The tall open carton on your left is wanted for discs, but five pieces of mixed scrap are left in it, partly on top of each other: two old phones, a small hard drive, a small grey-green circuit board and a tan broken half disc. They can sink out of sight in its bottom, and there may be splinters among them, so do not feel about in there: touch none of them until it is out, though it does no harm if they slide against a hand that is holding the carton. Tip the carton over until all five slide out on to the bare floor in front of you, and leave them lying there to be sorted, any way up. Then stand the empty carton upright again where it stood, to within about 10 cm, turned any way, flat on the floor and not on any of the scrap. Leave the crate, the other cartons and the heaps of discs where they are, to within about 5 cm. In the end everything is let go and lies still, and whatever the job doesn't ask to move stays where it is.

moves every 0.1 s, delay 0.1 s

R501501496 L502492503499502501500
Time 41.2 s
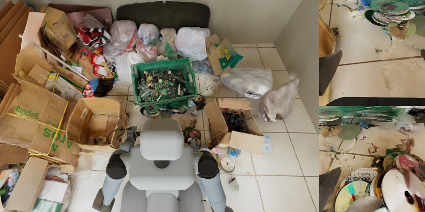C560 R558848377487559580599498517101e586771233 L453851405512559580599501485102e422792258

R503502492 L503485506497503501500
R507504482498500500500 L505463511494506503492
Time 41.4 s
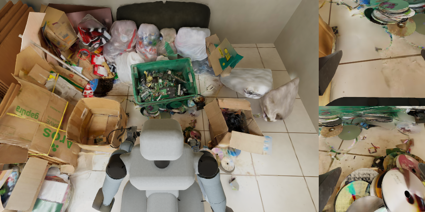C560 R558847377487559580599499517101e586770232 L453851405512561578599502483102e421792259

R509506475497500500500 L504448512491508504492
R512507467496500499500e511471487 L497434509490507504488e358423597
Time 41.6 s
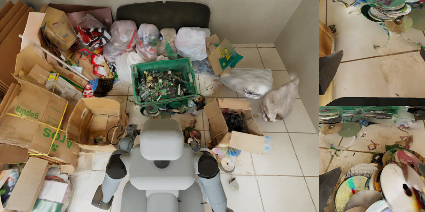C560 R560848373487560579599499517101e587767230 L454844406514566574598501480098e415791265

R513508461496500499500e512466486 L490439493483508507492e360389609
R516510455495500500500 L474442475478507508489e383364592
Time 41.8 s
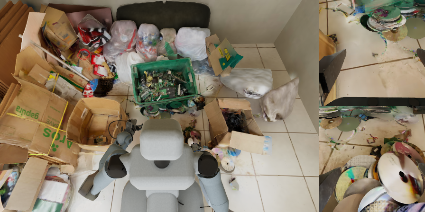C560 R562850366487562578599499517101e588761227 L455835409517568571597500477091e396782279

R517511451494500500500 L455444463476506510492e408347567
R519512449494500499500 L438455453477502511488e433322541
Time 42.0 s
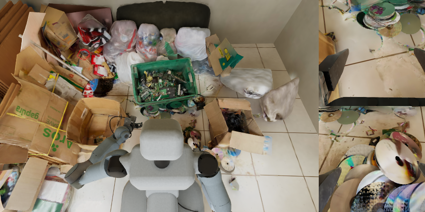C560 R564851357487564576599500517101e590754224 L454827406519575563596499472085e379765292

R518512449495500499500 L432465451481500509492e467283535
R517512452495500499500 L435478454487498507489e507295525
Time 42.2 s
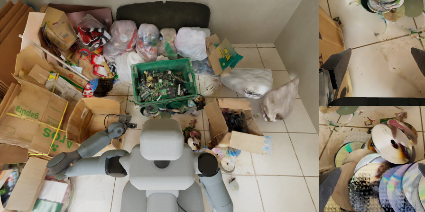C560 R568853347487566574599500517101e590746222 L443820398517584552596499471079e368734299

R516512454494500500500 L440489453489497505492e532340511
R513509462495500500500 L440496455491496505489e537396495
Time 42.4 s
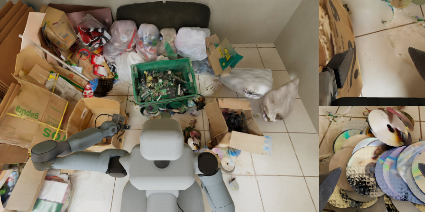C560 R570855338487569572599501517101e590739220 L432816391514588546596500472073e369699303

R512508468496499499500 L447498461493495503493
R508505478 L465500473495496501493
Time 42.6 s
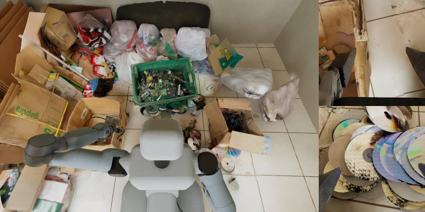C560 R573857331487571569599501517101e591735219 L421815382510591541597501475067e376679302

R506504485 L475500484497497501500
R503502493 L489500493
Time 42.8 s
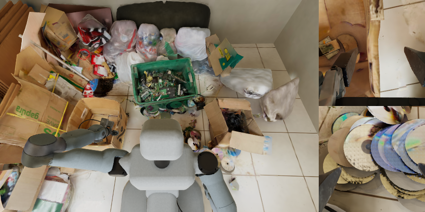C560 R574858327487572569598501517101e591732219 L415815377509592538597500477063e380673300

R502501497 L495500499
hold
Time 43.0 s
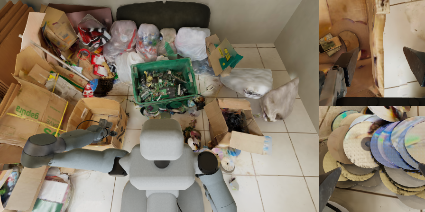C560 R574858326487572568598501517101e591732219 L413815376508592538597500478062e381672299

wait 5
L502509505
L504518511499500501500
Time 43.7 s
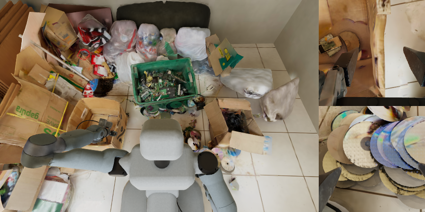C560 R574858326487572568598501517101e591732219 L413815377508592538598501478062e380673300

L507533515497501500495
L507542518497501500495
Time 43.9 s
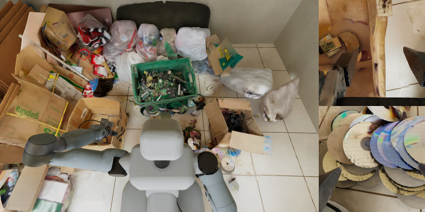C560 R574858326487572568598501517101e591732219 L414820379507593536597501477061e376681302

L504542514497499500488
L502537510497499500491
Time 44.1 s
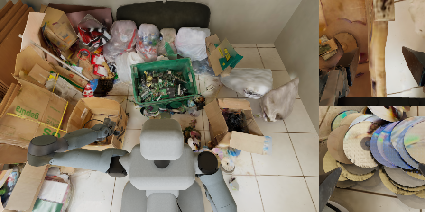C560 R574858326487572568598501517101e591732219 L415829382507594534597501477056e370694305

L500526507498500500491
L500516504499499500495
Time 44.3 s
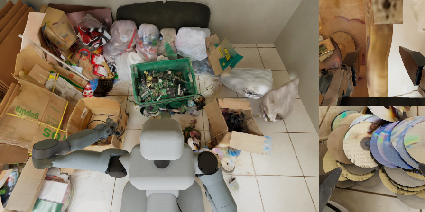C560 R574858326487572568598501517101e591732219 L416836383507595532597501477050e367706304

L499506503500500500460e499508501
L500502501500500500460e500497503
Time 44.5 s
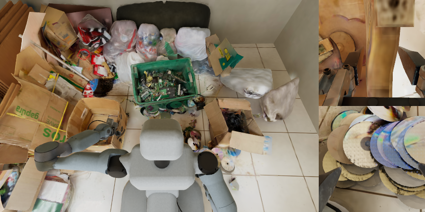C560 R574858326487572568598501517101e591732219 L416839384507595531597500478041e366712304

L498500500500500501465
L502500499500500500484
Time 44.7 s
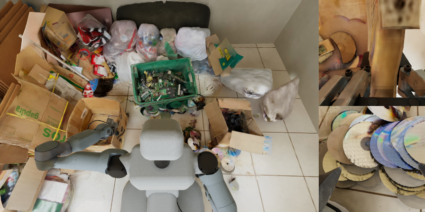C560 R574858326487572568598501517101e591732219 L415839385506595532597501478016e366711304

L503500499500500499486
L503500499500500499486
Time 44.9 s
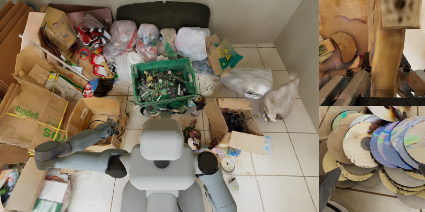C560 R574858326487572568598501517101e591732219 L415839385506595532597502478015e366711305

L503500499500500499486
L503500499
L503500499
L503500499
L503500499
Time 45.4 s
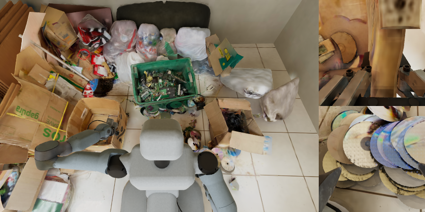C560 R575858326487572568598501517101e591732219 L415839385506595532597502478015e366711305

L503500499
L503500499
L502500499
L502500499
L502500499
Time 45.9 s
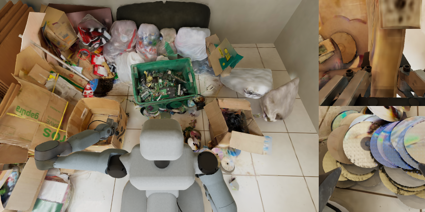C560 R575858326487572568598501517101e591732219 L415839385506595532597502478015e366711305

L502500499
L502500499
L502500499
L502500499
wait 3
L502493499500501498490
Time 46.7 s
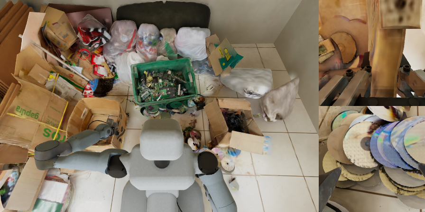C560 R575858326487572568598501517101e591732219 L415839385506595532597502478015e367710305

L502487498499501496490
L501472495499501492490
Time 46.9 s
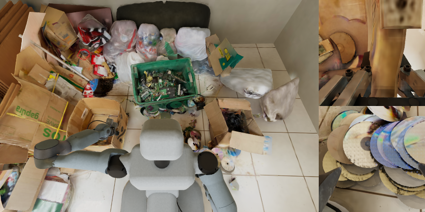C560 R575858326487572568598501517101e591732219 L416837384509595531597499477016e368705306

L501461493499500489490e523428506
L500451491498500486490
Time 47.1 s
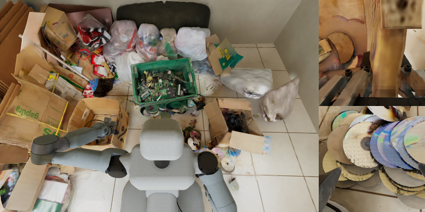C560 R575858326487572568598501517101e591732219 L418831383517594530597490477017e371694308

L501447491498501484490
L500447492498500483490
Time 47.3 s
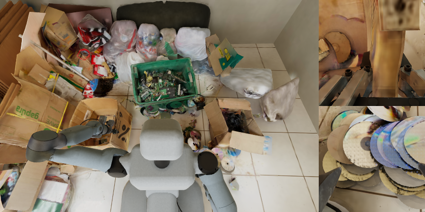C560 R575858326487572568598501517101e591732219 L420820380529591528594477476017e376681306

L500450493499499483490
L501456494499498483490
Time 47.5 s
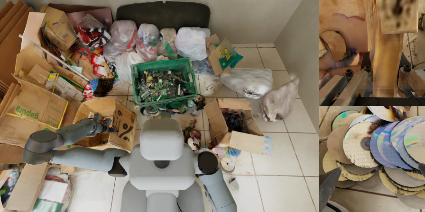C560 R575858326487572568598501517101e591732219 L423809377542587526590463477015e380673302

L502461495499499483486
L503466496499499483487
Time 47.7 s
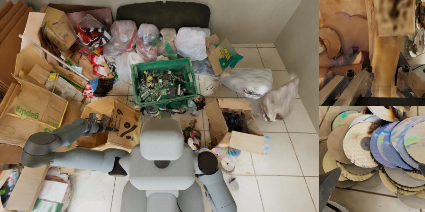C560 R575858326487572568598501517101e591732219 L426800375555580524583449478014e382670299

L502469498499499484487
L506473499499499484490e499501503
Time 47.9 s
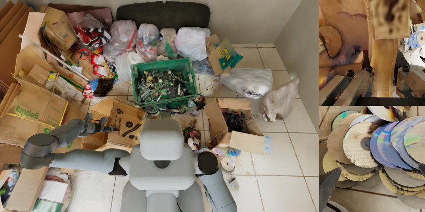C560 R575858326487572568598501517101e591732219 L429793373566572523575437479014e382670298

L510475500499499483490e497503507
L516477501498499483490
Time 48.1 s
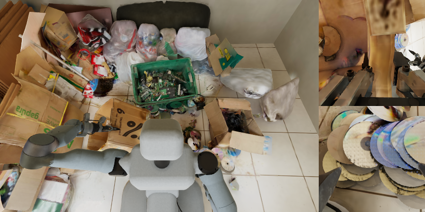C560 R575858326487572568598501517101e591732219 L432787371575563522566428481014e382670298

L521477502498498483490
L530476504498496482490
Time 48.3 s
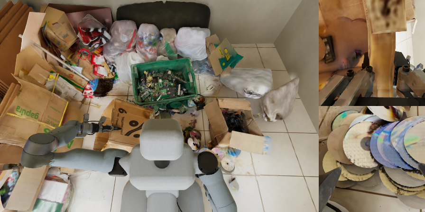C560 R575858326487572568598501517101e591732219 L437782371582553521556419483014e381672299

L538475504498495482490e496506506
L544478501498495481490e494509507
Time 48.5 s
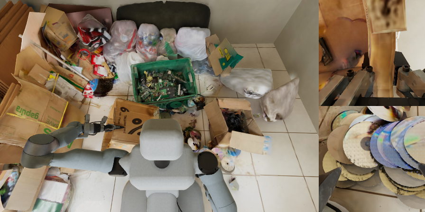C560 R575858326487572568598501517101e591732219 L444778371588542523546412487014e379674300

L547481501498495481490
L543488501499496482490
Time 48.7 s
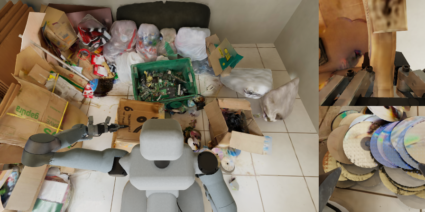C560 R575858326487572568598501517101e591732219 L453773371592531526534406491014e378676301

L536494501500496484490
L530499502501496487490
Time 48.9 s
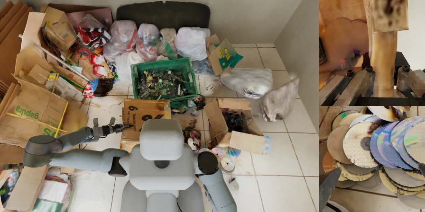C560 R575858326487572568598501517101e591732219 L462771371594519529522403493014e375682301

L528499503501496488490
L526499503501496489490
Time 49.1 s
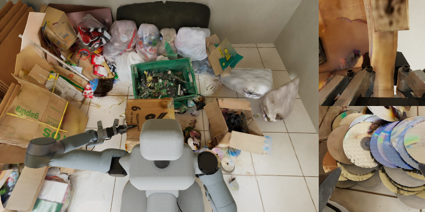C560 R575858326487572568598501517101e591732219 L468772371594511532514401493014e372690302

L525499503501497489490
L522499502501497490490
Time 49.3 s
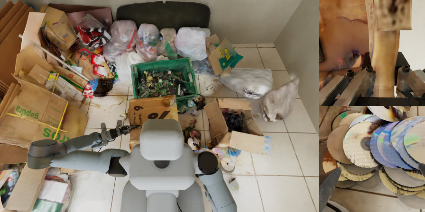C560 R575858326487572568598501517101e591732219 L473772372594504535507400493014e369697302

L521499502502497491490
L518498503502498491490
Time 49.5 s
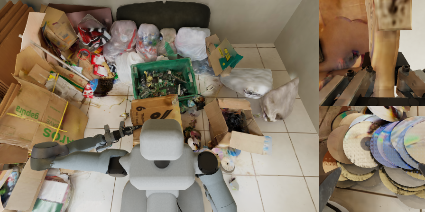C560 R575858326487572568598501517101e591732219 L477773372593498537501400493014e367705302

L517499501502498491490
L514500502502498492490
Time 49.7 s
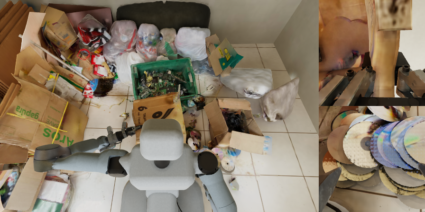C560 R575858326487572568598501517101e591732219 L481773373592492539494400493014e366712302

L512502504502498492490
L508503502502498492490
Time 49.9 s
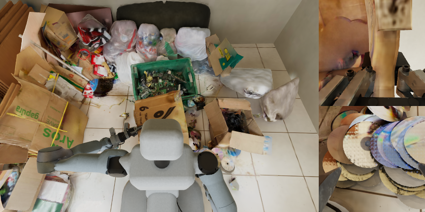C560 R575858326487572568598501517101e591732219 L484773373590487540489401492014e366720301

L505501502502498491490
L501501502503498491490
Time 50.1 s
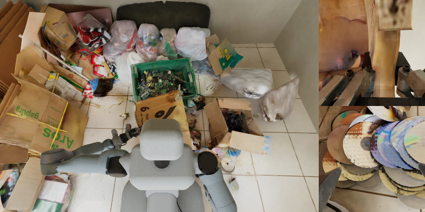C560 R575858326487572568598501517101e591732219 L485775373589482542484402492015e366727300

L499502502503499491490
L496504503503499492490
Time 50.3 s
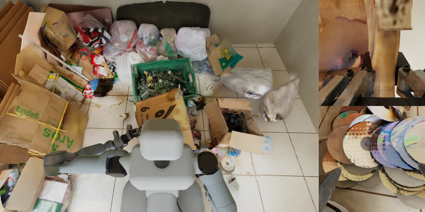C560 R575858326487572568598501517101e591732219 L485775374587476543477403491015e367733300

L495504503502499492490
L493505503502498492490
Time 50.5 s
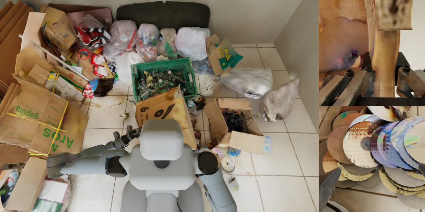C560 R575858326487572568598501517101e591732219 L485776374585470544472405490015e368739299

L493507502502499491490
L492509503502499491490
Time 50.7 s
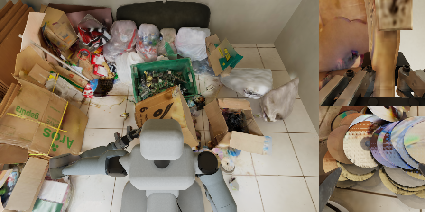C560 R575858326487572568598501517101e591732219 L483777375582465545466407489015e369744298

L491510503502499492490
L489509504503498492490
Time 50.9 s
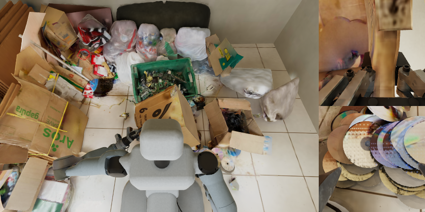C560 R575858326487572568598501517101e591732219 L482779375579459545460409488015e371750298

L489509504503499491490
L486510504502499489490e516534492
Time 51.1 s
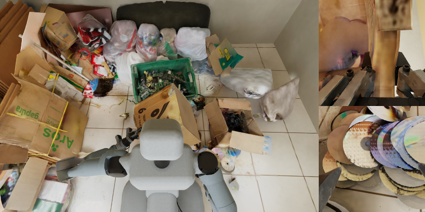C560 R575858326487572568598501517101e591732219 L479781375576454546454412486015e373755297

L484512505502498489490e518534490
L480513506502497489490
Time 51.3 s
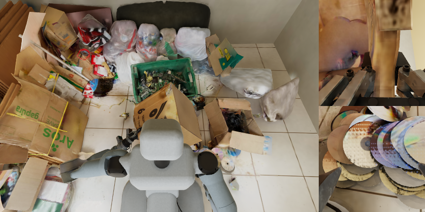C560 R575858326487572568598501517101e591732219 L477783376571447546447416486015e376762295

L478514506502497489490
L481512505501498491490
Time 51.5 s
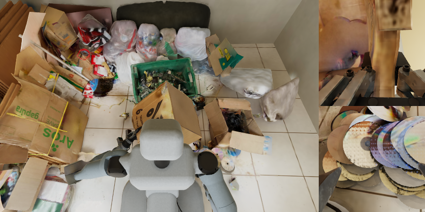C560 R575858326487572568598501517101e591732219 L473785376565440547440422484015e379768294

L484511505501499492490
L490507503501500495490e525527472
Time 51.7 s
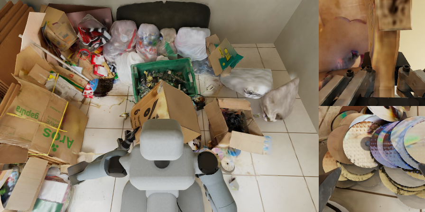C560 R575858326487572568598501517101e591732219 L469787377561436547435426484015e383773292

L487503504500497497490e519517478
L490500504
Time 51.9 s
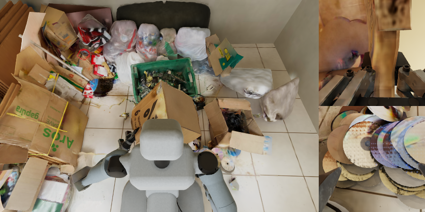C560 R575858326487572568598501517101e591732219 L468789377558434547432428484015e388778287

L497500502
hold
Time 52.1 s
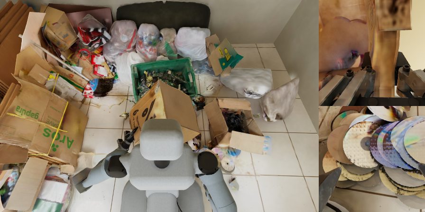C560 R575858326487572568598501517101e591732219 L466789378558434548432428483015e389779285

hold
L500498501
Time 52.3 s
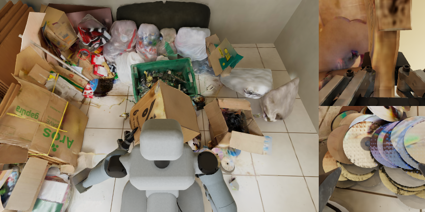C560 R575858326487572568598501517101e591732219 L466789378558434548432428483015e389779285

L500498501
hold
hold
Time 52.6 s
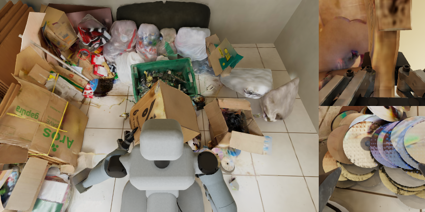C560 R575858326487572568598501517101e591732219 L466789378558434548432428483015e389779285

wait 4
L498494502500501502490
L496489504499503505490
L488479507497506510490
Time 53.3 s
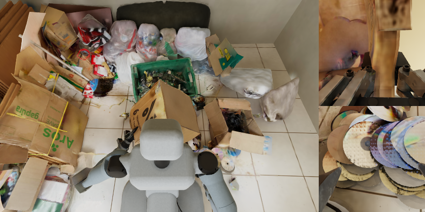C560 R575858326487572568598501517101e591732219 L466788378560435547434427484015e387777285

L484472509496508515490
L482467508497509518490
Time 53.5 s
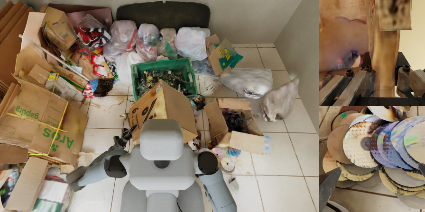C560 R575858326487572568598501517101e591732219 L464784380568442546440421489015e381768287

L482467506498508518490
L482470504498508518490e470415527
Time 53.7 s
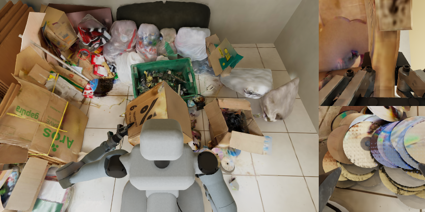C560 R575858326487572568598501517101e591732219 L460778382577453543450413494015e373754290

L481473503498508519490e479409531
L479475501499507520490
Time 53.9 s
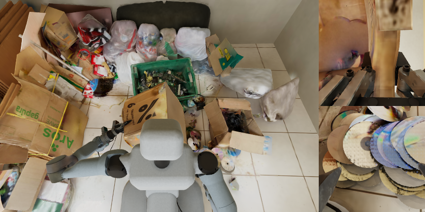C560 R575858326487572568598501517101e591732219 L456772383585464538462407498015e368736296

L477476502500506519490
L477479502501505519490
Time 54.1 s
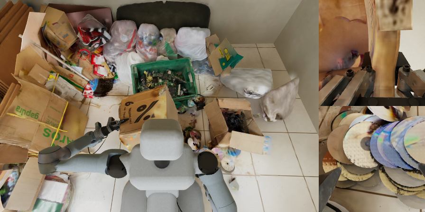C560 R575858326487572568598501517101e591732219 L451767383591477534476403499015e366716303

L477483501500505520490
L476486501500505521490
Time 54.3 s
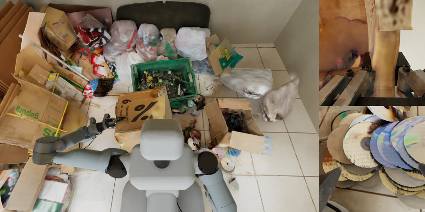C560 R575858326487572568598501517101e591732219 L447763383595489530489401499015e369699309

L476487502502504521490e522447503
L475489501503504521490e522455497
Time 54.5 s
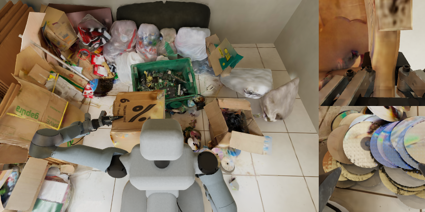C560 R575858326487572568598501517101e591732219 L443760383597503525503400499015e374686312

L475490501503504521490
L476490502503503521490
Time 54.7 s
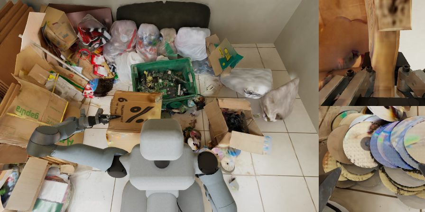C560 R575858326487572568598501517101e591732219 L439759382596516522518402496014e379677311

L476491502504503521490
L477496501504503521490
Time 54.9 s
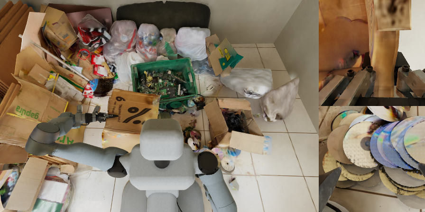C560 R575858326487572568598501517101e591732219 L435757382594529519531405493014e384669311

L478499502504503521490
L480503501504503521490
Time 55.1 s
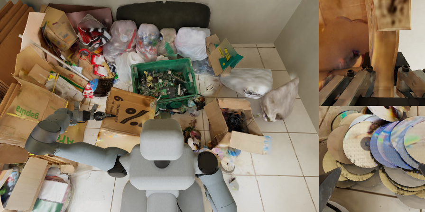C560 R575858326487572568598501517101e591732219 L431757382589542517544411490014e389663309

L481507500505503522490e530472501
L483511499505503521490e531473502
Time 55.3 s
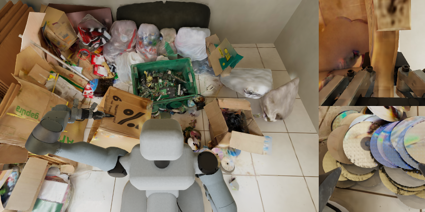C560 R575858326487572568598501517101e591732219 L428758381583554517556418485014e394658309

L483514499504503521490
L485517500505502521490
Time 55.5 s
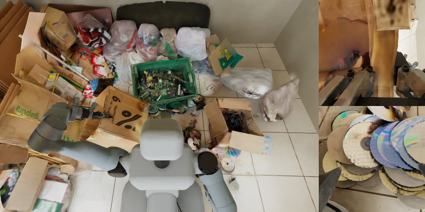C560 R575858326487572568598501517101e591732219 L425761381575564516567428481014e399653309

L486518501506503522490
L489524502506503521490e526483502
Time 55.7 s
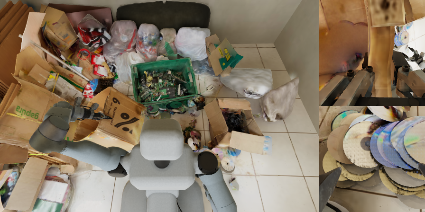C560 R575858326487572568598501517101e591732219 L422765380565574518576439477014e404649308

L490529505506502521490e523487505
L489537506505502521490
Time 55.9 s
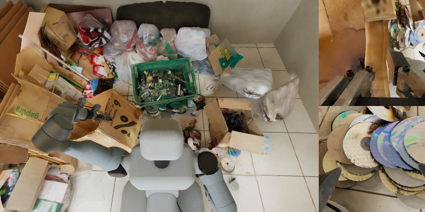C560 R575858326487572568598501517101e591732219 L421770381554582520583451473014e408646308

L490541507506502521490
L491543509507502521490
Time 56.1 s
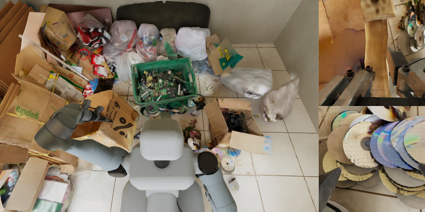C560 R575858326487572568598501517101e591732219 L419779382542588523589465470014e411645309

L490544510507501521490
L490544515508500520490e491509522
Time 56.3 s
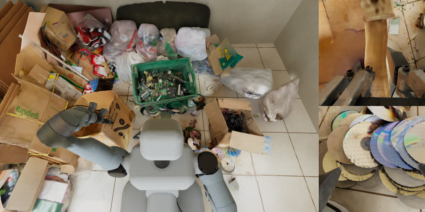C560 R575858326487572568598501517101e591732219 L418788384530591527592479467014e411645312

L490544518508500520490e484516528
L492548520508501516490
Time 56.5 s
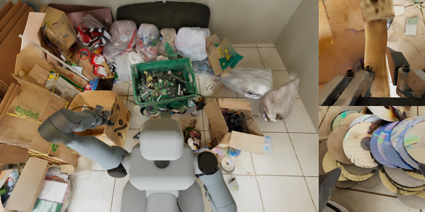C560 R575858326487572568598501517101e591732219 L416797387517593532594494467014e409648318

L494552519508501512490
L495552513505500508490
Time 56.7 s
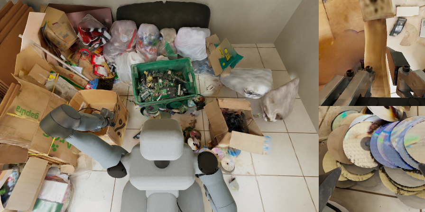C560 R575858326487572568598501517101e591732219 L416807391509592538594505466014e405653326

L495549508502499505490
L495540502502500503490e474539521
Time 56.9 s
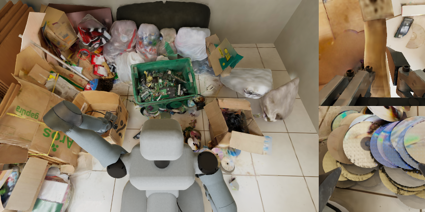C560 R575858326487572568598501517101e591732219 L417818391506592540594508466014e400661334

L492532498502500503490e476534511
L492522495502499502490
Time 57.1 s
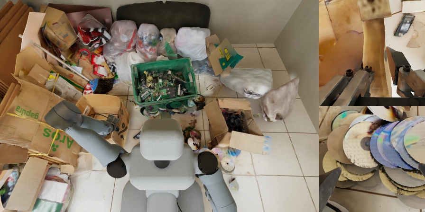C560 R575858326487572568598501517101e591732219 L418826390507591540594508466015e395669339

L490516495502499503490
L490511496501499503514
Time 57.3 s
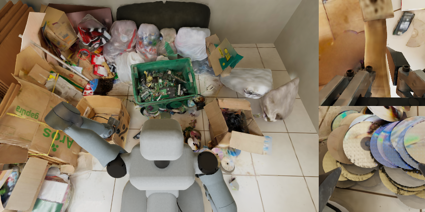C560 R575858326487572568598501517101e591732219 L419830388507591541594508466014e393673340

L491508496500499503500
L491503501501499503535
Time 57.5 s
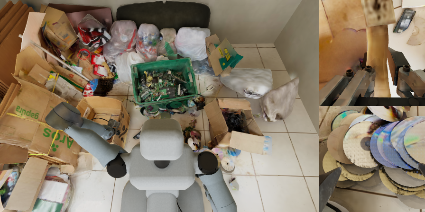C560 R575858326487572568598501517101e591732219 L419832387506591541594509466019e392675341

L490502502501499503527
L492501502501500502517
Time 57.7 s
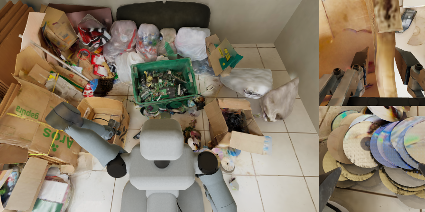C560 R575858326487572568598501517101e591732219 L418832387505591541594509467039e392675341

L492501502501500502505
L491501501
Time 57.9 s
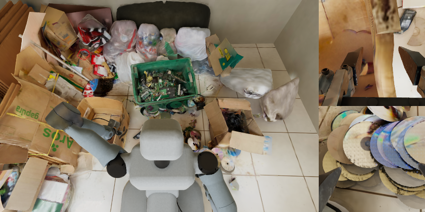C560 R575858326487572568598501517101e591732219 L419832387506591541594509466049e392675341

L490501501
L489501501
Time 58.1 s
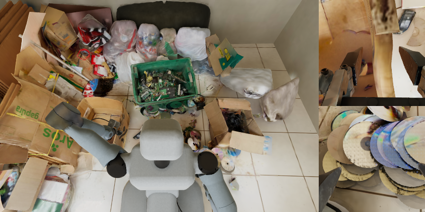C560 R575858326487572568598501517101e591732219 L419832387506591541594509466050e392675341

L489501501
L490501501
L490501502
L490501502
L490501502
L490501502
L490501502
L492501501
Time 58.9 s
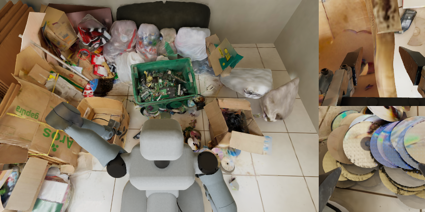C560 R575858326487572568598501517101e591732219 L418832387505591542594510467050e392675341

L495501500
L497501500
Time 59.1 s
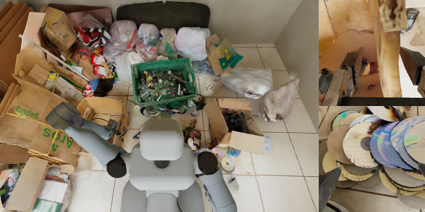C560 R575858326487572568598501517101e591732219 L417832387505591542594511467050e392675341

L497500500
L497500501
L498500501
L498500501
L498500501
L498500501
L498500501
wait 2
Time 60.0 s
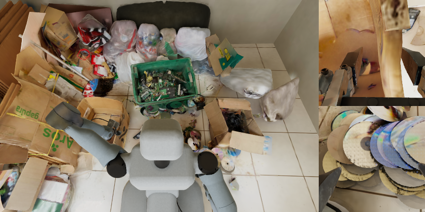C560 R575858326487572568598501517101e591732219 L416832387504591542594511467050e392675341

hold
L499487499
L499475498499500499500
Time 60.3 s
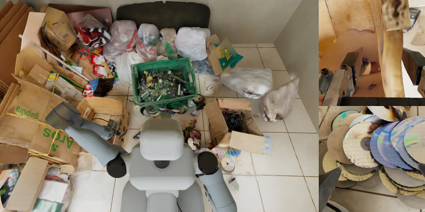C560 R575858326487572568598501517101e591732219 L416831387504591542594511467050e392674340

L500457495499500497500
L499446494499500497500
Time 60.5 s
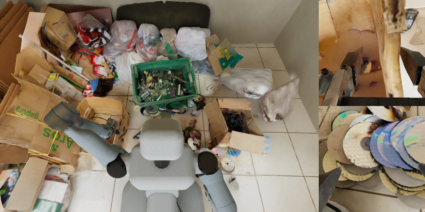C560 R575858326487572568598501517101e591732219 L416825386505591541594510466050e395668336

L498453496500500498500e516463454
L498465498500500498500e510477462
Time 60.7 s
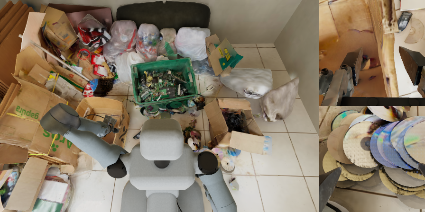C560 R575858326487572568598501517101e591732219 L416815385507591540594508466050e399659328

L501482498
L500494500
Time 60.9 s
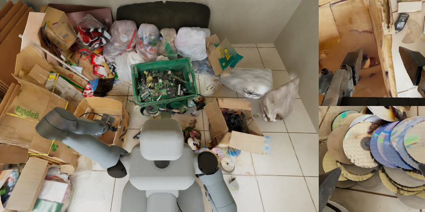C560 R575858326487572568598501517101e591732219 L415809385508591540594506466050e400655322

L502501497
L501501498
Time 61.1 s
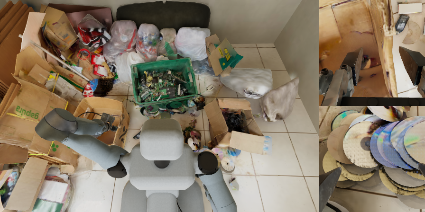C560 R575858326487572568598501517101e591732219 L415808385508591540594506466050e401654321

L501501498
L501501498
L501501498
L501501498
L501500498
L501500498
hold
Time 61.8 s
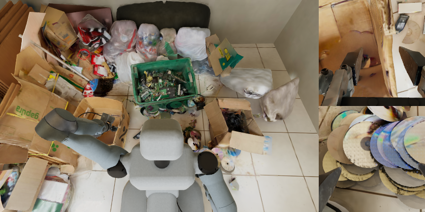C560 R575858326487572568598501517101e591732219 L415808385508591540594506466050e401654321

hold
hold
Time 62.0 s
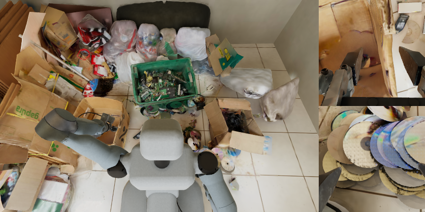C560 R575858326487572568598501517101e591732219 L415808385508591540594506466050e401654321

hold
hold
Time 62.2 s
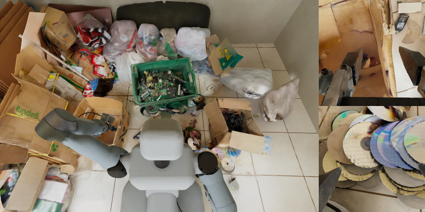C560 R575858326487572568598501517101e591732219 L415808385509591540594506466050e401654321

hold
hold
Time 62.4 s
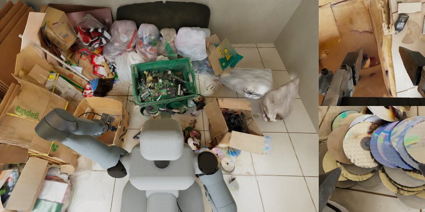C560 R575858326487572568598501517101e591732219 L415808385509591540594506466050e401654321

hold
hold
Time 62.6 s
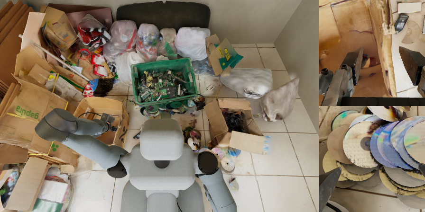C560 R575858326487572568598501517101e591732219 L415808385509591540594506466050e401654321

hold
hold
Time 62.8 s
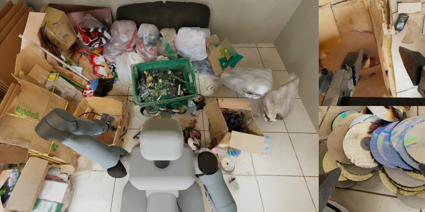C560 R575858326487572568598501517101e591732219 L415808385509591540594506466050e401654321

hold
hold
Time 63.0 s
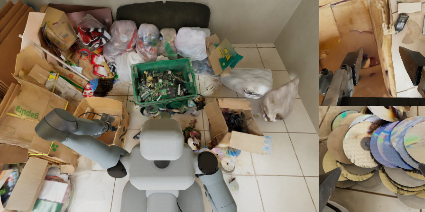C560 R575858326487572568598501517101e591732219 L415808385509591540594506466050e401654321

done
